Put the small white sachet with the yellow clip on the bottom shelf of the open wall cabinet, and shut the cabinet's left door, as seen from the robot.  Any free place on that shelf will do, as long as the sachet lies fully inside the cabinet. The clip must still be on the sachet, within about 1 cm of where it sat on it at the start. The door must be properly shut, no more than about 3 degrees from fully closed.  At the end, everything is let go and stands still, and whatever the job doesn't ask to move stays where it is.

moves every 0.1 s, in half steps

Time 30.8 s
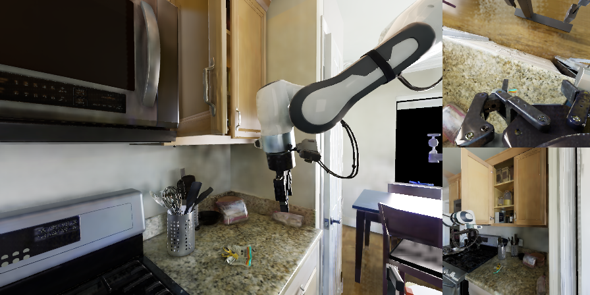C502 R547546380520597516455523414088e635439319

R494520521499502509500
R490540539497502518500
R485560557498504526494
R487572570495504529494
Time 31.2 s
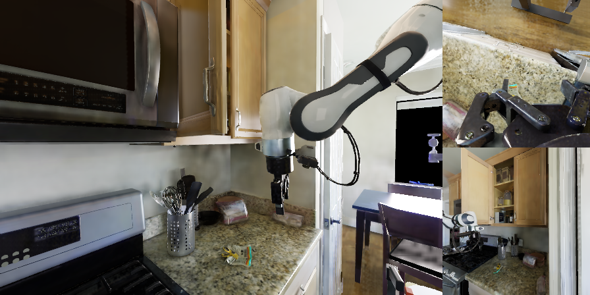C502 R545551385511598515452519414085e634439321

R488576573495504529495
R492554553495502523500
R490552552497502522500
R484554554496502527500
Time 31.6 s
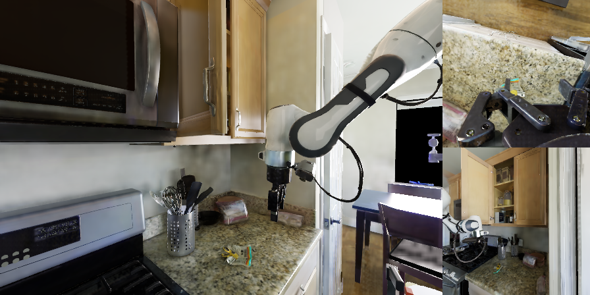C502 R544559393501599513449512415082e630439326

R483562563497502530500
R492550551497502522500
R493554557499502521492
R486556561497502524492
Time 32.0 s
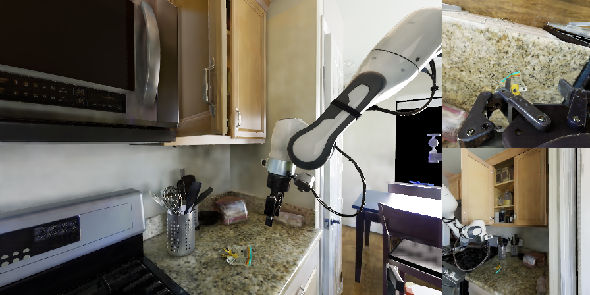C502 R541568401487598511446502416078e625440332

R483562569499502528494
R491552556499502521500
R490556558501502521500
R485558562499502523500
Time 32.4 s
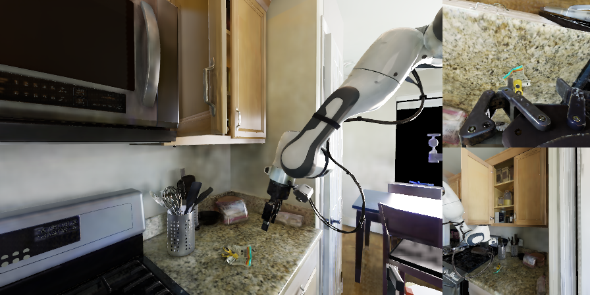C502 R539575408476597510444495417075e620441339

R481562571501502527500
R483550563501500521500
R480554568501500521492
R474554569501500523492
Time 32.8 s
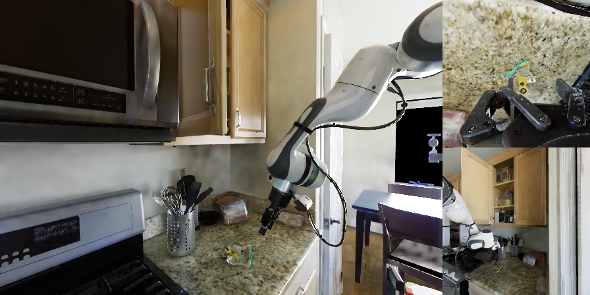C502 R538584416463592509444485419070e612445348

R472554570502502525494
R476552569501502521500
R481538552502500514500
R481530546502500512500
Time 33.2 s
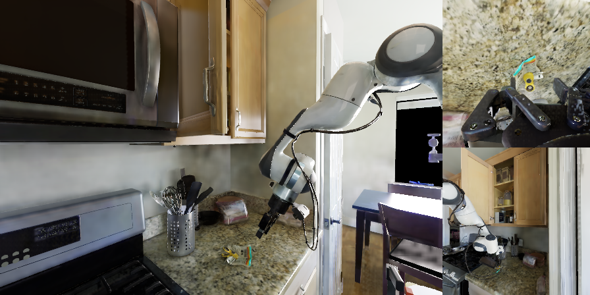C502 R537591423454589509444480419067e609450358

R481524538502500512500
R481518533502500512500
R485518532501500510500
R487516530501500510500
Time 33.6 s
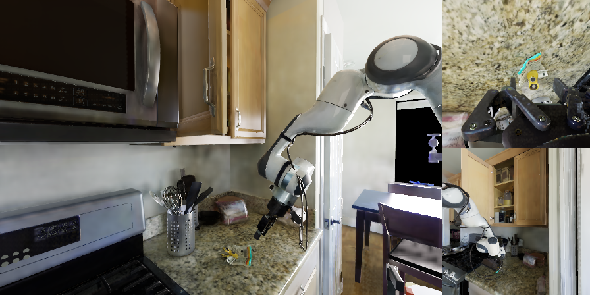C502 R535594427451587510445478420067e608453363

R485514526499500511500
R487514523499500511500
R487512523499498511500
R488510521499498509500
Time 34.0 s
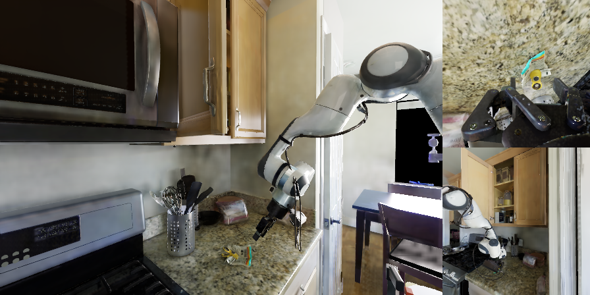C502 R535596429448585510445476420067e607455366

R489506516501498508500
R490502514500498506500
R490498509
R490496508
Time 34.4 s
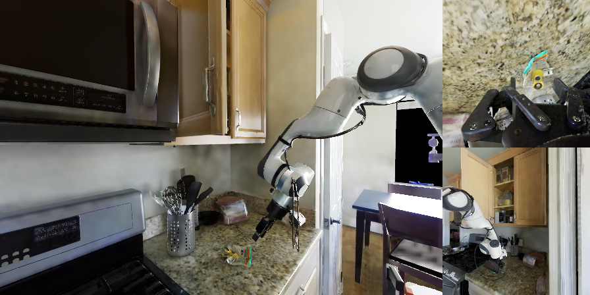C502 R534597430447584510445475420067e607456367

R492496507
R494498506
R496498508
R497500505
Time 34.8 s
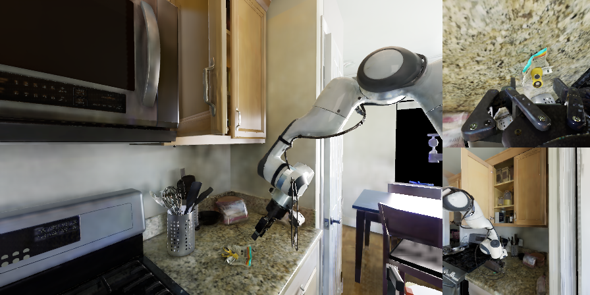C502 R533597431446584509446474420067e607456368

hold
hold
hold
hold
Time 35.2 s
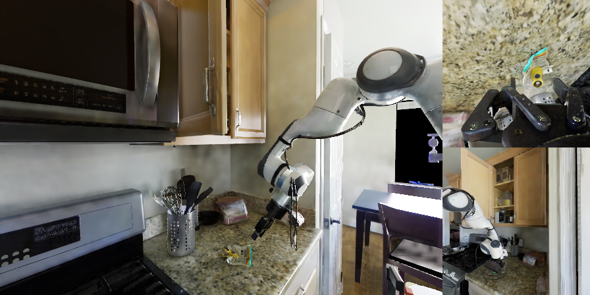C502 R533597431445583509446474420067e608456368

hold
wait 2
R489514504
R477528506
R461546509
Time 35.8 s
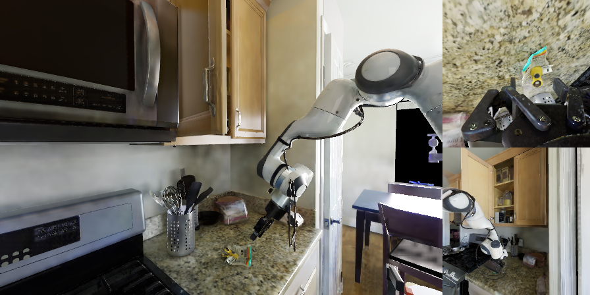C502 R531598431445583509447473420067e607458370

R455556511
R461556511
R468552511503502495500
R474546511504502494500
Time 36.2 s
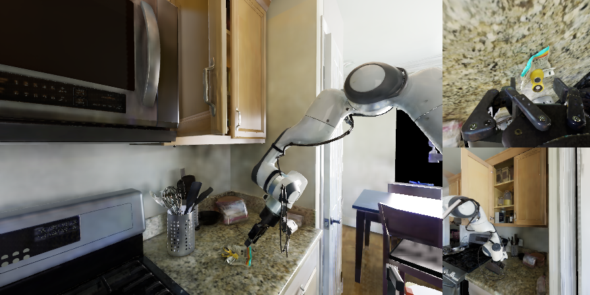C502 R526605431444582507448471420067e603463375

R477538512504502494500
R480532511504502494500
R488522508504502494500
R492520507504502494500
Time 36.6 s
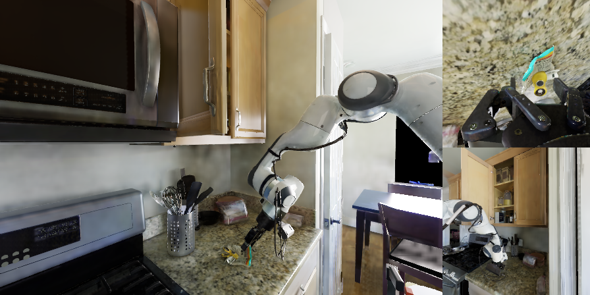C502 R523609432443582508448471420067e601467377

R494520506504502492500
R492520507504502492500
R491522505504502492500
R493520504502502493500
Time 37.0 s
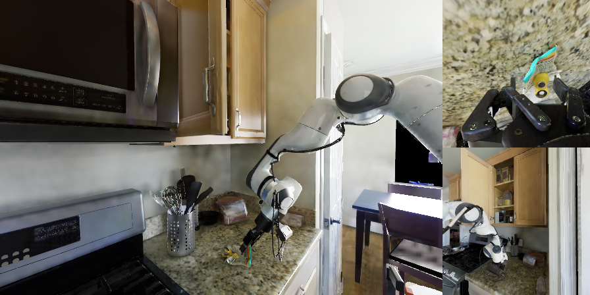C502 R521611432444582508447472420067e600469378

R497516503503502495500
R499512504503502495500
R501508504504502494460
R503506503504502494460
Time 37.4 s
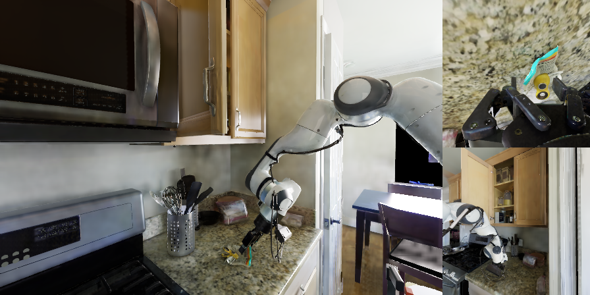C502 R521612433444582508447471420060e599470379

R503506503504502492460
R502506499503500495460
R500504500501500496460
R502504499501500497466
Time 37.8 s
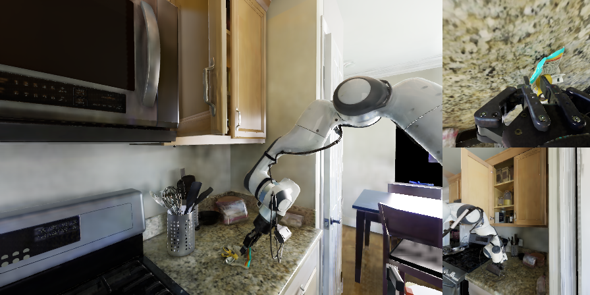C502 R521612433445583509447474420020e598470379

R503502503499500498475
R503502503500500500485
R505502503499502498492
R504502501500502500493
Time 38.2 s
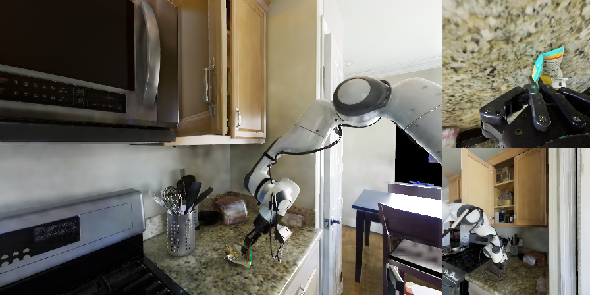C502 R521612433446583510446474420006e598471378

R502502499498500501494
R502502499498500501495
hold
hold
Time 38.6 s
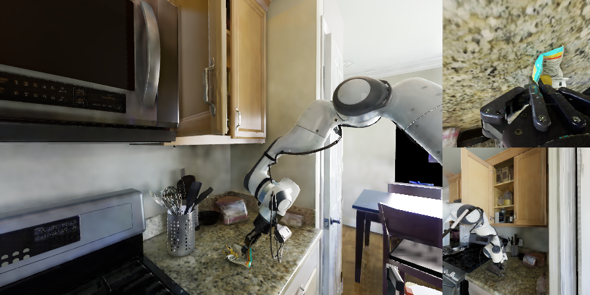C502 R521612433446583510446474420005e598471378

hold
hold
hold
hold
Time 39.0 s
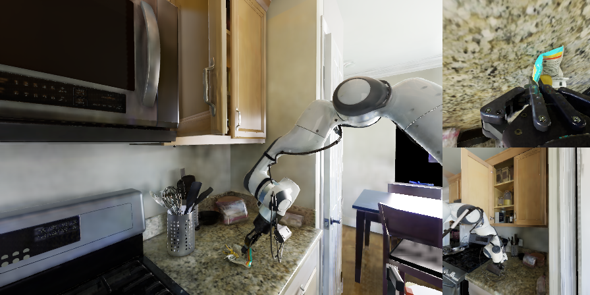C502 R521612433446584510446474420005e598471379

hold
hold
hold
hold
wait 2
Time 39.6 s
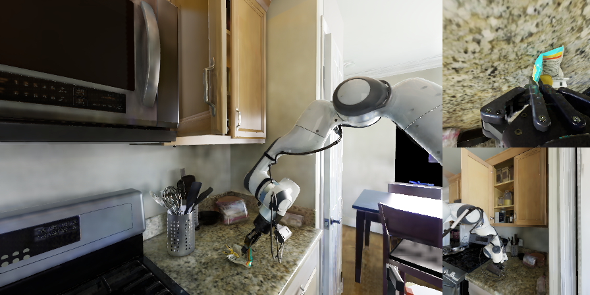C502 R521612433446583509446474420005e598471378

hold
R501476496
R499452496
R498410494
R496366493503502503496
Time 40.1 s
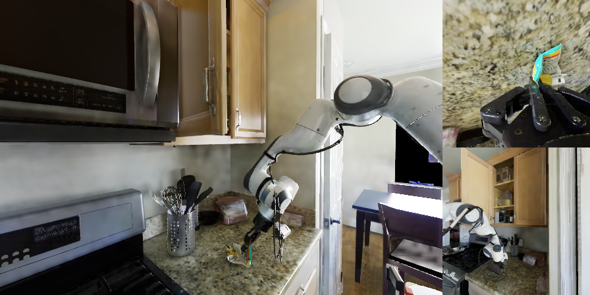C502 R521611434446584508446473420005e598470378

R492332490504506505496
R496356487504504505496
R495352478504506505496
R494350475504506507496
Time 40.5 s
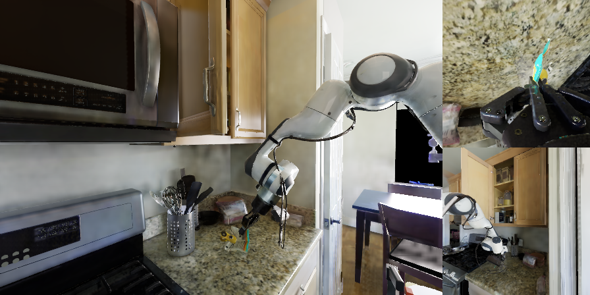C502 R518591434444582511445473421005e603459368

R491338473502508508496
R487324475503508510496
R487318473506508511496
R496362474505506509496
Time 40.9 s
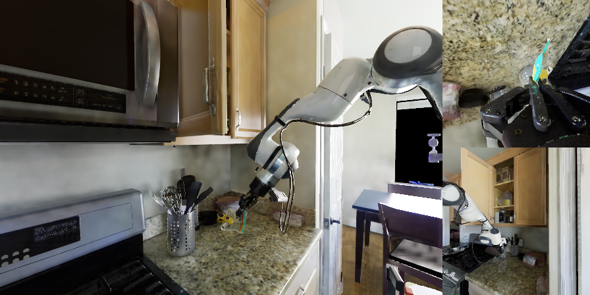C502 R515571433442580514443472423005e609450357

R496364474505506509496
R496362474502508508496
R491344478503508510496
R486328475504508511496
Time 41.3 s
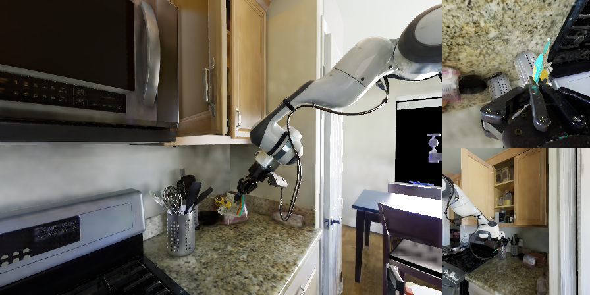C502 R513554432440578517441471424005e614445348

R485320473506508511496
R487320473506508511496
R487322473504508511496
R487324473504508511496
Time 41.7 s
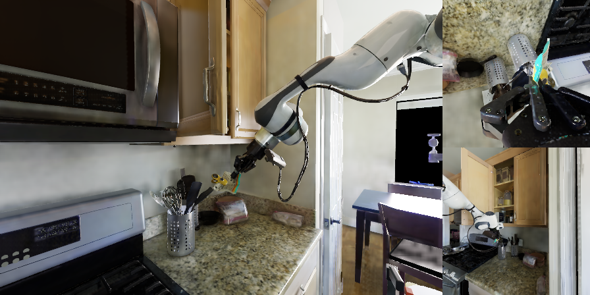C502 R510531430437575521440471426005e621441337

R484324478504508511496
R479322482504508513496
R476322485504508513496
R477322487504508513496
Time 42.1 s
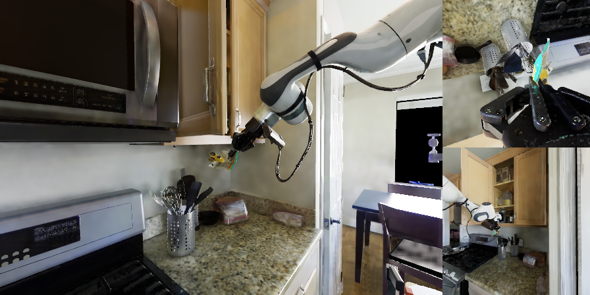C502 R507508428435572525438469428005e626439330

R475322489504508511496
R476322491504506511496
R474322492504506511496
R472322492504506511496
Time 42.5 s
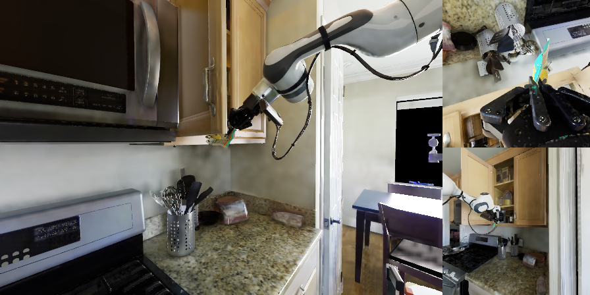C502 R504486428433569529436468430005e629439326

R472336490503506510496
R473350490503504510496
R478392490502502508496
R484428490
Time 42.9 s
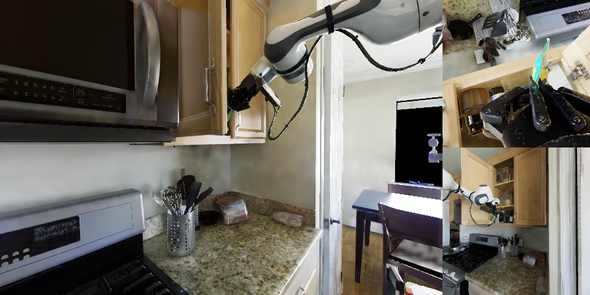C502 R502470428432567531435467431005e629439325

R489456491
R489468491
R489468491
R489468491
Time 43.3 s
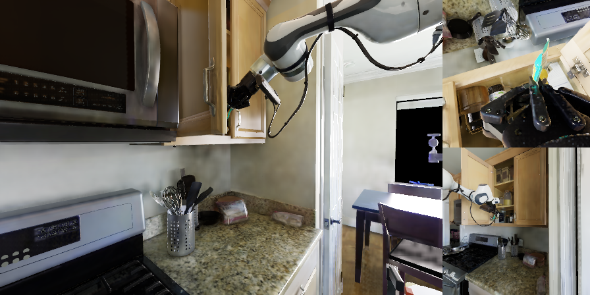C502 R501467428432566531435466431005e629439325

R491472492
R494480496
R499490496
hold
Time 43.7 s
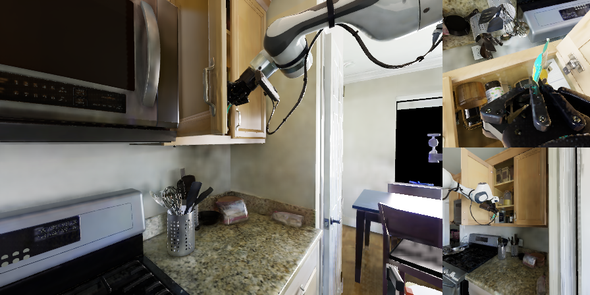C502 R500464427431565532436466431004e628439325

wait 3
R484504516
R468508531
R448512553
R432514569
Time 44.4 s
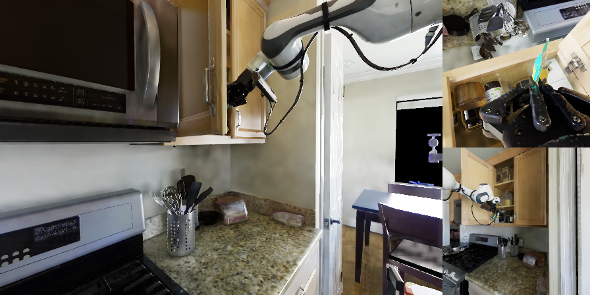C502 R497465430431566531436466431004e626439329

R434512568
R428512574
R422508576
R428504568
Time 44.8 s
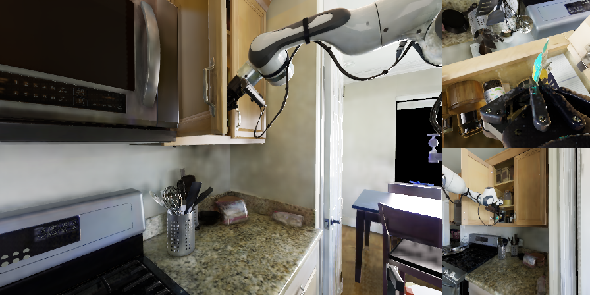C502 R489468439432567531436466431004e620442340

R422504570
R419506573
R424506563
R418508565
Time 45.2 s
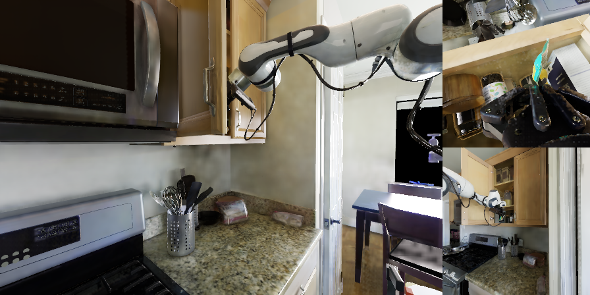C502 R481470449432566532435466432004e613446350

R414510564
R419510556
R421518555
R424522552
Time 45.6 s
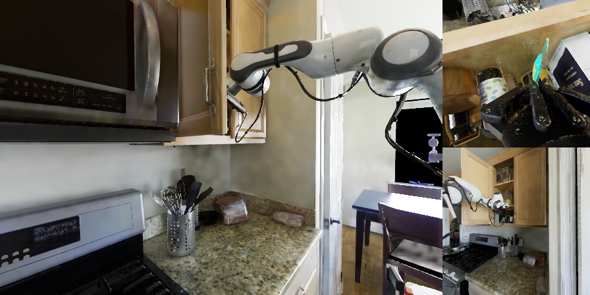C502 R473472457431566531436465432004e605453360

R431524546
R440528534
R449530525
R457530516
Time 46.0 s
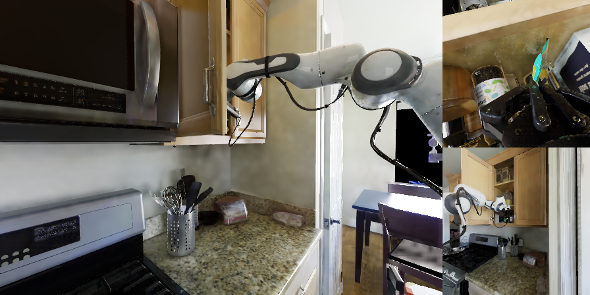C502 R468476463431565531436464432004e600459367

R463526510
R470518504
R473516501
R476518497
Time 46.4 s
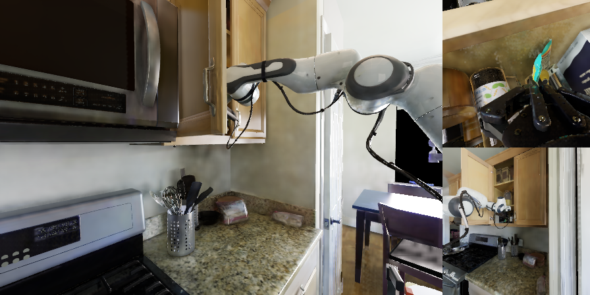C502 R466478465430565530436464432004e598462369

R478522497
R478526497
R478524497
R477520495
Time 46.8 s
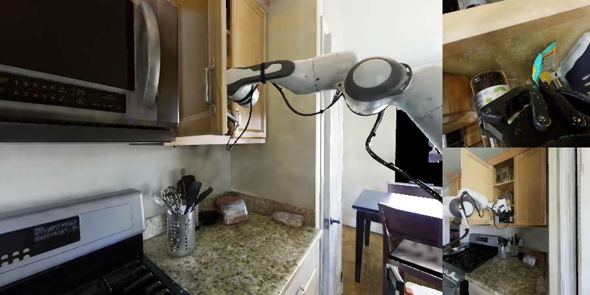C502 R465480465431566530436463432004e597463369

R477516495506498498496
R479512494506498498540
R479510494506498498540
R479510494506498498540
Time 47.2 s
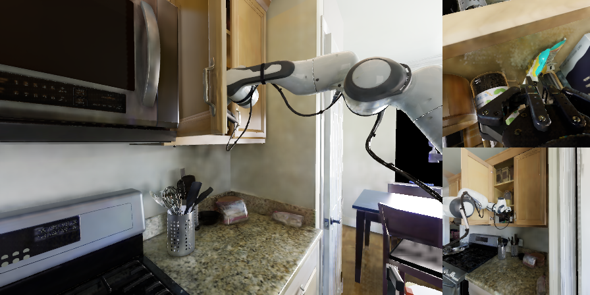C502 R465481465431566530436464432020e597463369

R479510494506498498533
R482508495506500500524
R487504498504500501514
R494500502504500501505
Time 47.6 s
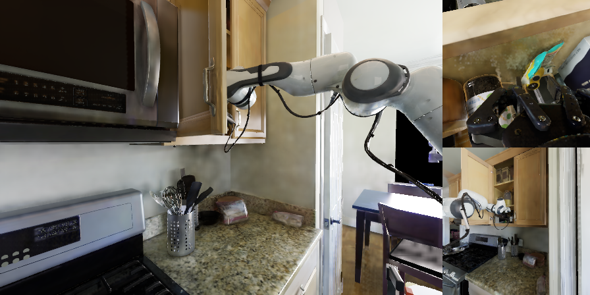C502 R462482464431566530436465431049e596464369

R501498504
R504498505
R503498503
hold
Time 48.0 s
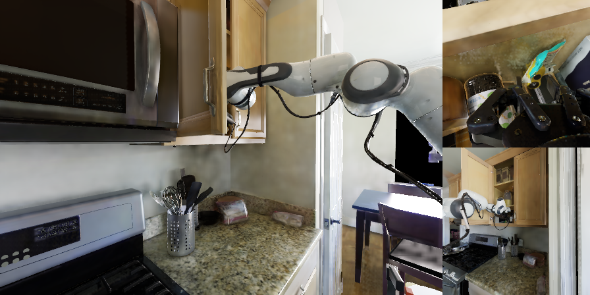C502 R463482465431565531436466431049e596463368

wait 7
R522482489
R541464478
R570446456
R593436436
R599446417
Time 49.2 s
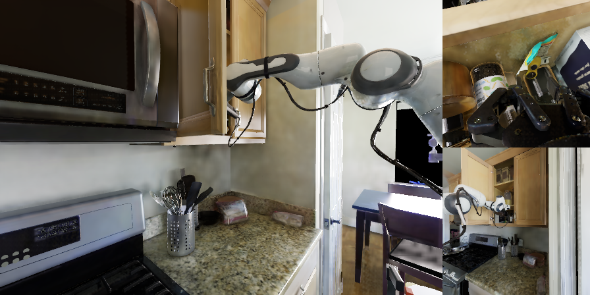C502 R469473462430564532437466431049e601458365

R600462406
R597480403
R576498423
R574504423
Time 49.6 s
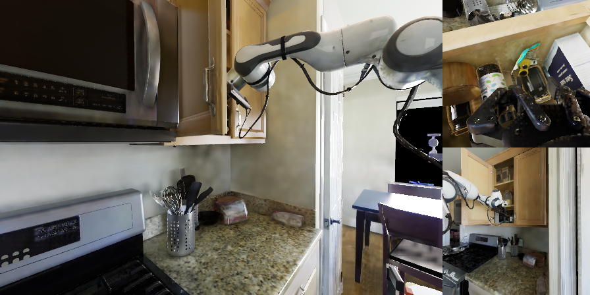C502 R479466452430564532437466430049e611448354

R571504422499502498500
R574500412
R566500424
R566496417504502499500
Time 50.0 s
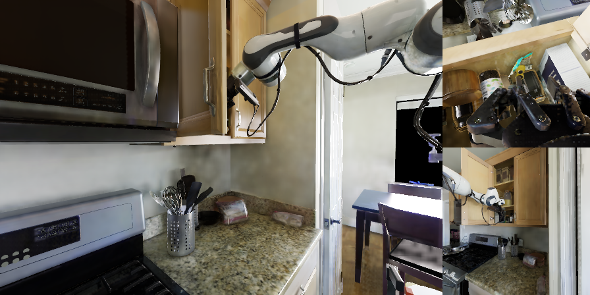C502 R486464442431564532437466430049e617443343

R564494414506504500500
R564494407509504501500
R558498420507504502500
R557498416509504501509
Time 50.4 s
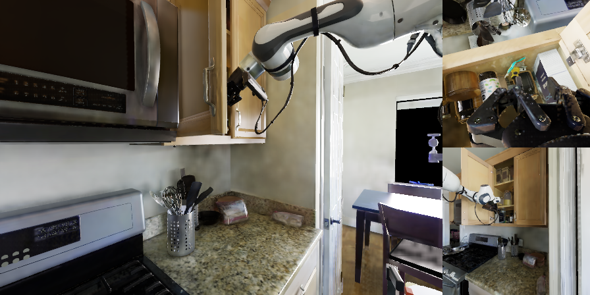C502 R491462433430563535436469430049e623440333

R554498413511506503509
R553496405511506503506
R544500416509506503500
R545498414509508503505
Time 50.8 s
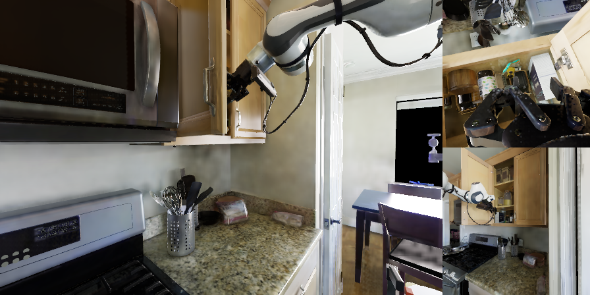C502 R495459422430560540436474428058e629439322

R547496411510510505505
R547494405512510504505
R543496421509510503500
R545496420511510503505
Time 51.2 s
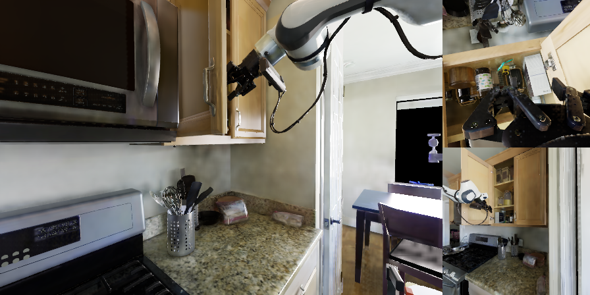C502 R499456408430555545435478427063e636441309

R547496419512512504505
R547494413515512506500
R543498427512512504500
R545496426514512504504
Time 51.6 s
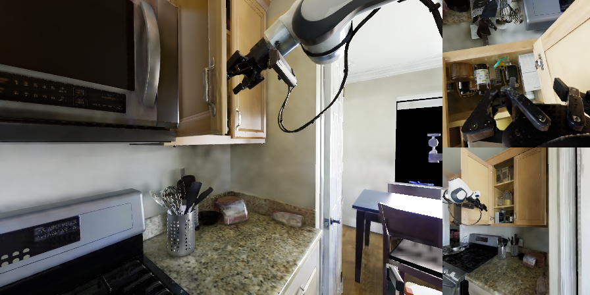C502 R502454398430551550434481427068e640443299

R547494426514512504500
R550492421516514503500
R545496437514512504500
R546494436514514504506
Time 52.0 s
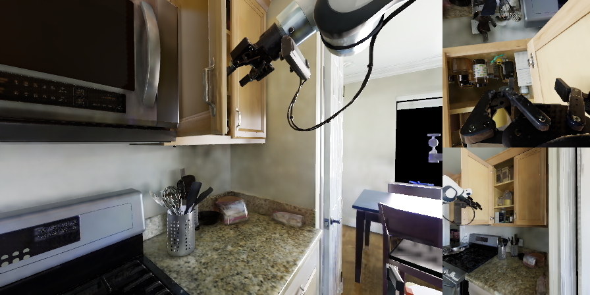C502 R506451384430545555433486427072e646449287

R548494436514514504506
R548490429516516505500
R544494441514514504500
R546496441514516504500
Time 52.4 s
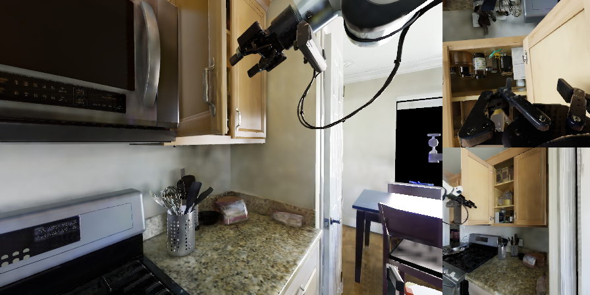C502 R510448372430539560432490427078e651457278

R549496438514516504500
R549494431516516503500
R545496445511516503500
R541496440511516503509
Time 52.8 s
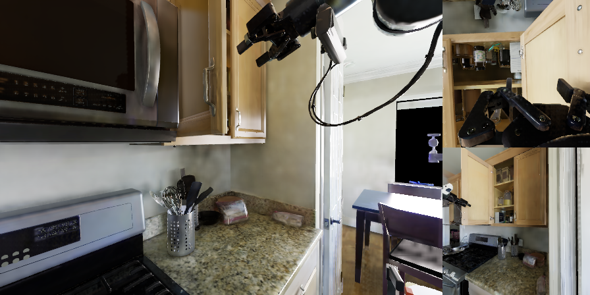C502 R513446361431533564431495428078e655465269

R536496436511516503509
R533494426514516504507
R515494424514516504500
R498496425511516503500
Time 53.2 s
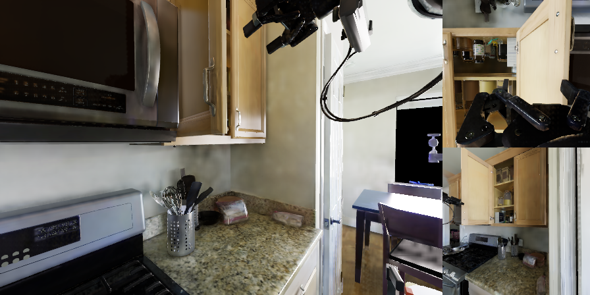C502 R515444348431527568430499429087e657474263

R489496440508516504500
R464496455505514503500
R445494466501512502500
R448496481498512501500
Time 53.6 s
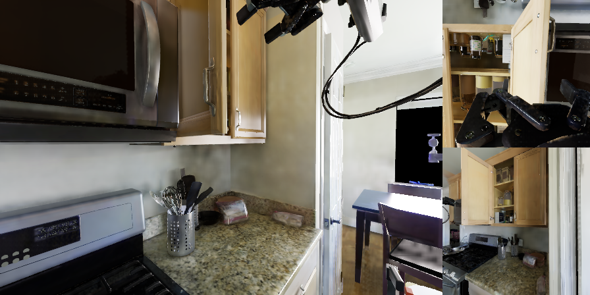C502 R510444338433523570428501431087e653479258

R434496498496510501500
R419498510496508501500
R433498514494506500500
R434498536494506500500
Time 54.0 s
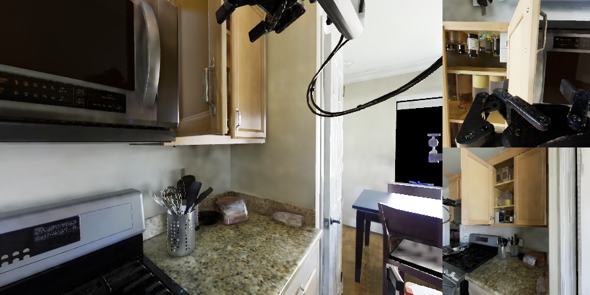C502 R502444338435522572426502433087e645478257

R436496557494504502500
R447496574494502502500
R454496585494502502500
R481496582494500502500
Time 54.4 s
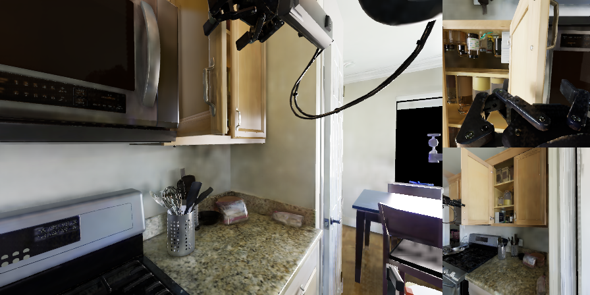C502 R496444348436523574425501434087e638473260

R501496573
R531498568496498499500
R555500566
R555504551497498497500
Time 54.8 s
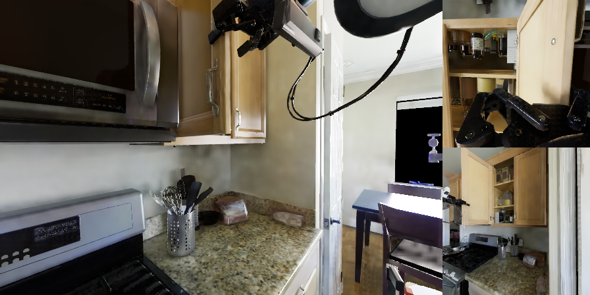C502 R498443357437524573424500435087e637469263

R564508553494498496500
R567510556494498494500
R573512562494500494500
R560512554494500496500
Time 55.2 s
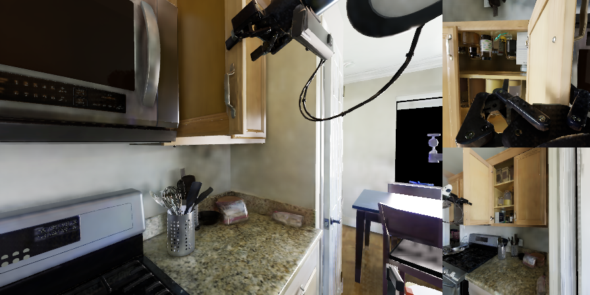C502 R509442365437527573424500435087e643467265

R557514559494500494500
R557514564494500494500
R562512572494500494500
R552514561494498494500
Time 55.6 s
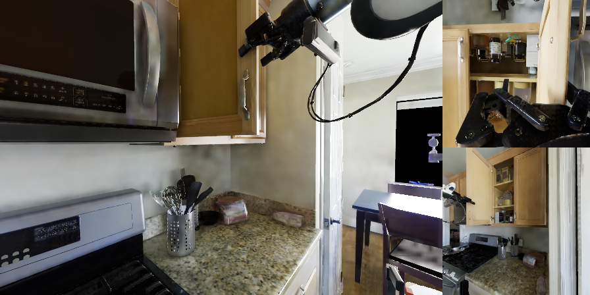C502 R518442374439530573423500436087e648465268

R549514566492498494500
R546514569492498494500
R548512577492498494500
R538512565494498496500
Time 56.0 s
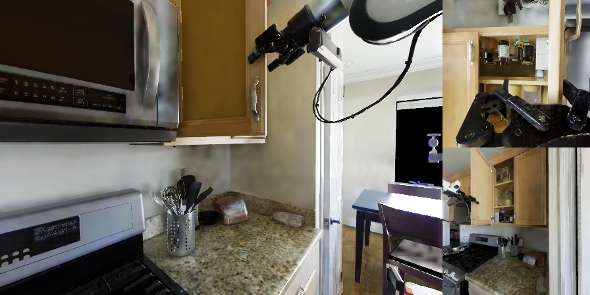C502 R525442384440533573423500436087e651461272

R536512570494498496500
R533512575494498496500
R534512584494498494500
R526512572494498496500
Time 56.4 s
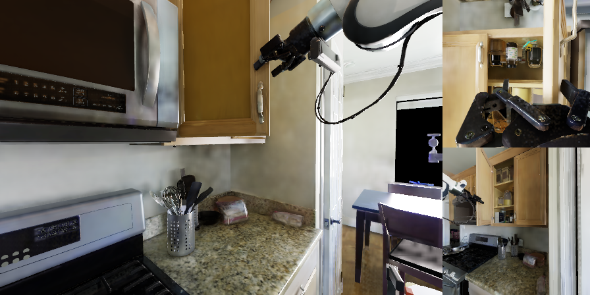C502 R531443395441536572423500437087e652458276

R521510575494498496500
R515508579494498496500
R516504587494498494500
R510502575494498496500
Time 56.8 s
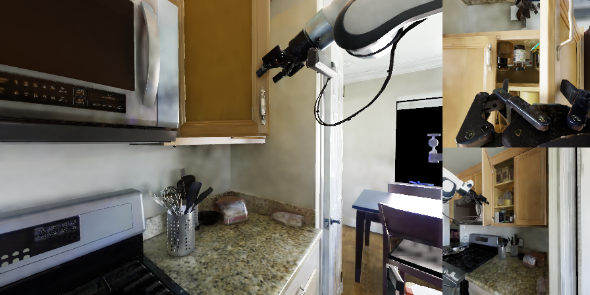C502 R535444406442539572422500437087e651453282

R505500580494498496500
R501500586494498496500
R500498595494498494500
R495498582494498496500
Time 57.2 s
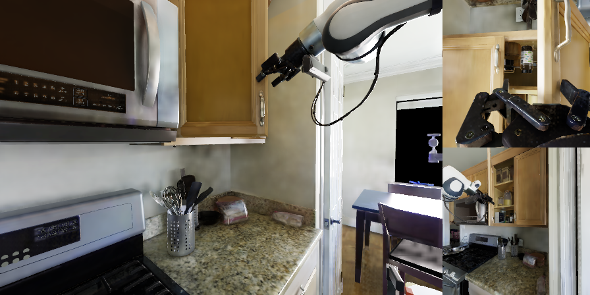C502 R537444418443542571422500438087e649449289

R490498585494498496500
R486498591494498496500
R484496598494498496500
R485496583494498496500
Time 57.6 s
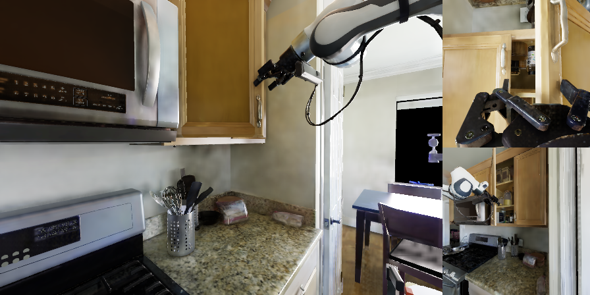C502 R537445430444545570422500438087e645444298

R478498587494498496500
R475498590494500496500
R471498598492500494500
R475498584494500494500
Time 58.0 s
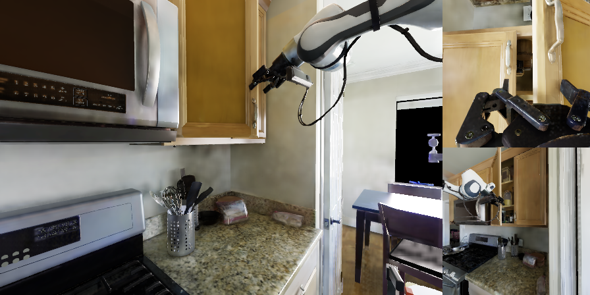C502 R535445441445546569422500438087e640441308

R472498589492500494500
R469498592492500494500
R465498598491500492500
R470498581493500492500
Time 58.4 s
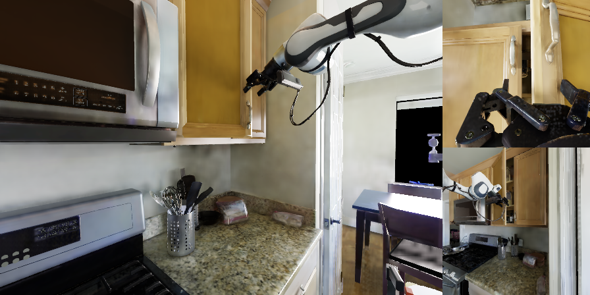C502 R531445453446549568421500438087e635439319

R465498585491500492500
R461498586491502492500
R458498585492502494500
R456498584492502494500
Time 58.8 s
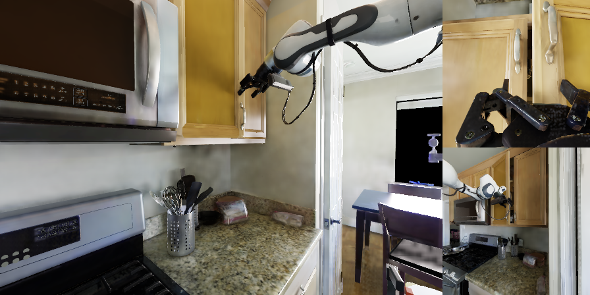C502 R526445462447552567422501438087e630439329

R454500578491504497500
R462498563491504499500
R468498550491504499500
R475498538492504501500
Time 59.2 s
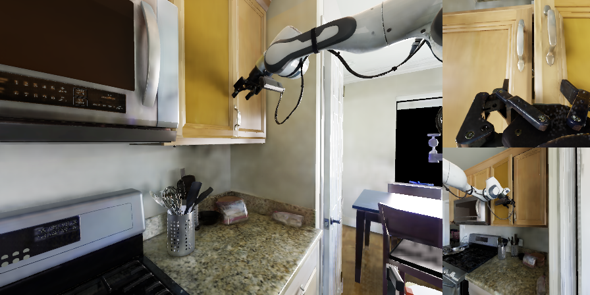C502 R520445472448554567422502438087e624441340

R479496532492504501500
R480498528492504501500
R486498521492504501500
R485500520491504499500
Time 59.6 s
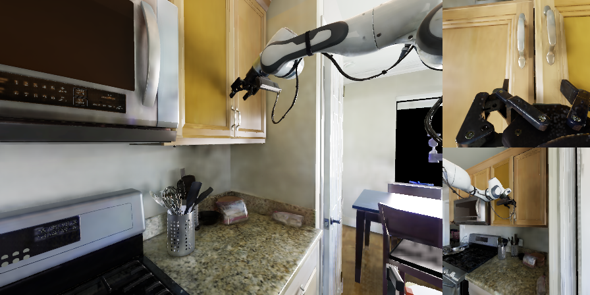C502 R518445475449555566421502438087e622442344

R485500518493504498500
R485500518494504500500
R485502518494504500500
R485502518492504501500
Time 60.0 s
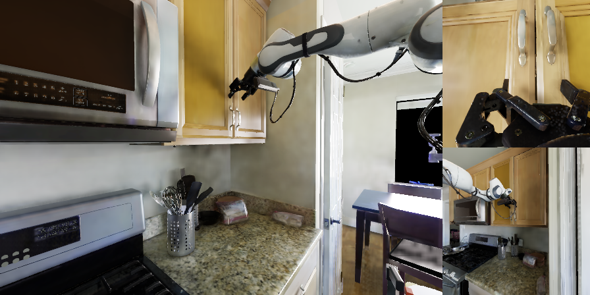C502 R516444477449555566421502438087e621443346

R500500500500500500500
hold
hold
hold
R520496483
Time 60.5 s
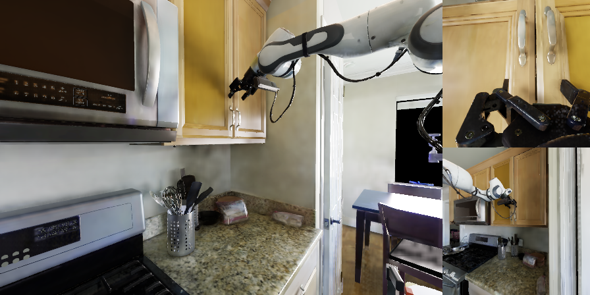C502 R516444477450556566421502438087e620443346

R539492464
R558484447
R571480435
R572478432
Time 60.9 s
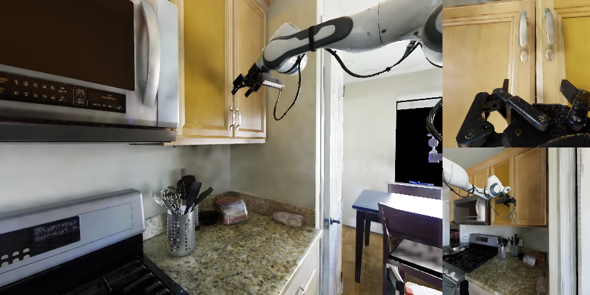C502 R521440473449554567421502438087e624441341

R567484436
R567480436
R569474435495500497500
R555484448492500496500
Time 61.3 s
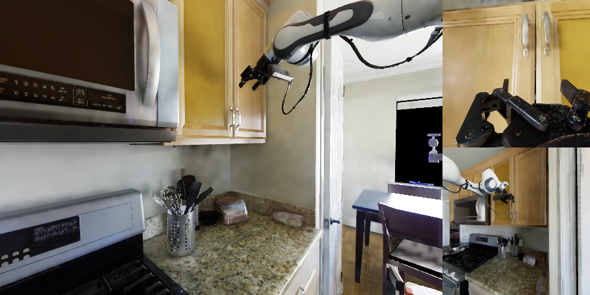C502 R529434466449552568421503439087e628439332

R540496462492498496500
R523510474492498496500
R514520485493498498500
R509520489493498498500
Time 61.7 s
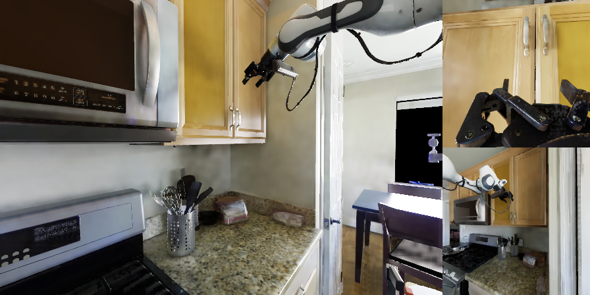C502 R532432463450553568421503439087e630439329

R509518489493498498500
R509510489
R510504491
R506500494
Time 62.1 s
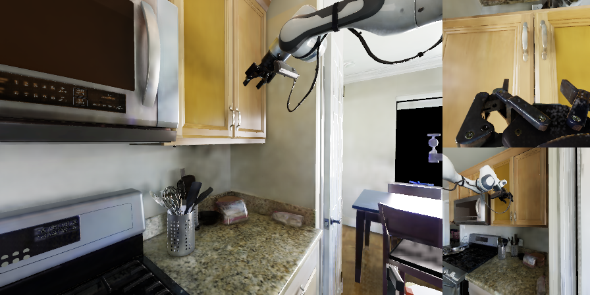C502 R533434462449555566421502438087e631439328

R503500497
hold
hold
hold
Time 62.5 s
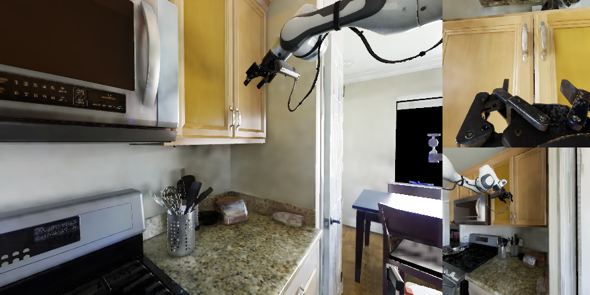C502 R533434461449555566421502438087e631439328

hold
hold
hold
hold
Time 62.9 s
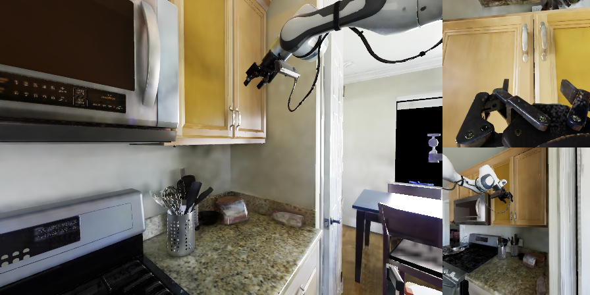C502 R533434461449555566421502438087e631439328

hold
hold
hold
hold
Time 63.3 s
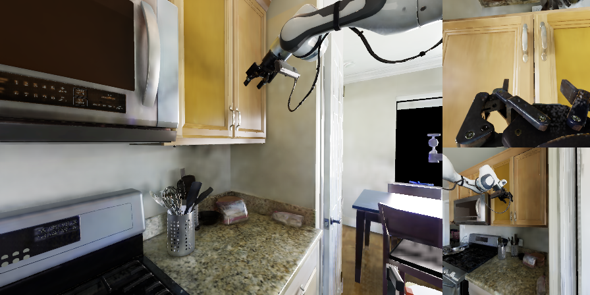C502 R533434461449555566421502438087e631439328

hold
hold
hold
hold
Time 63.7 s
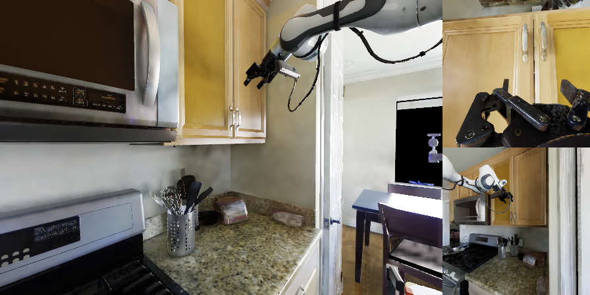C502 R533435461449555566421502438087e631439328

done
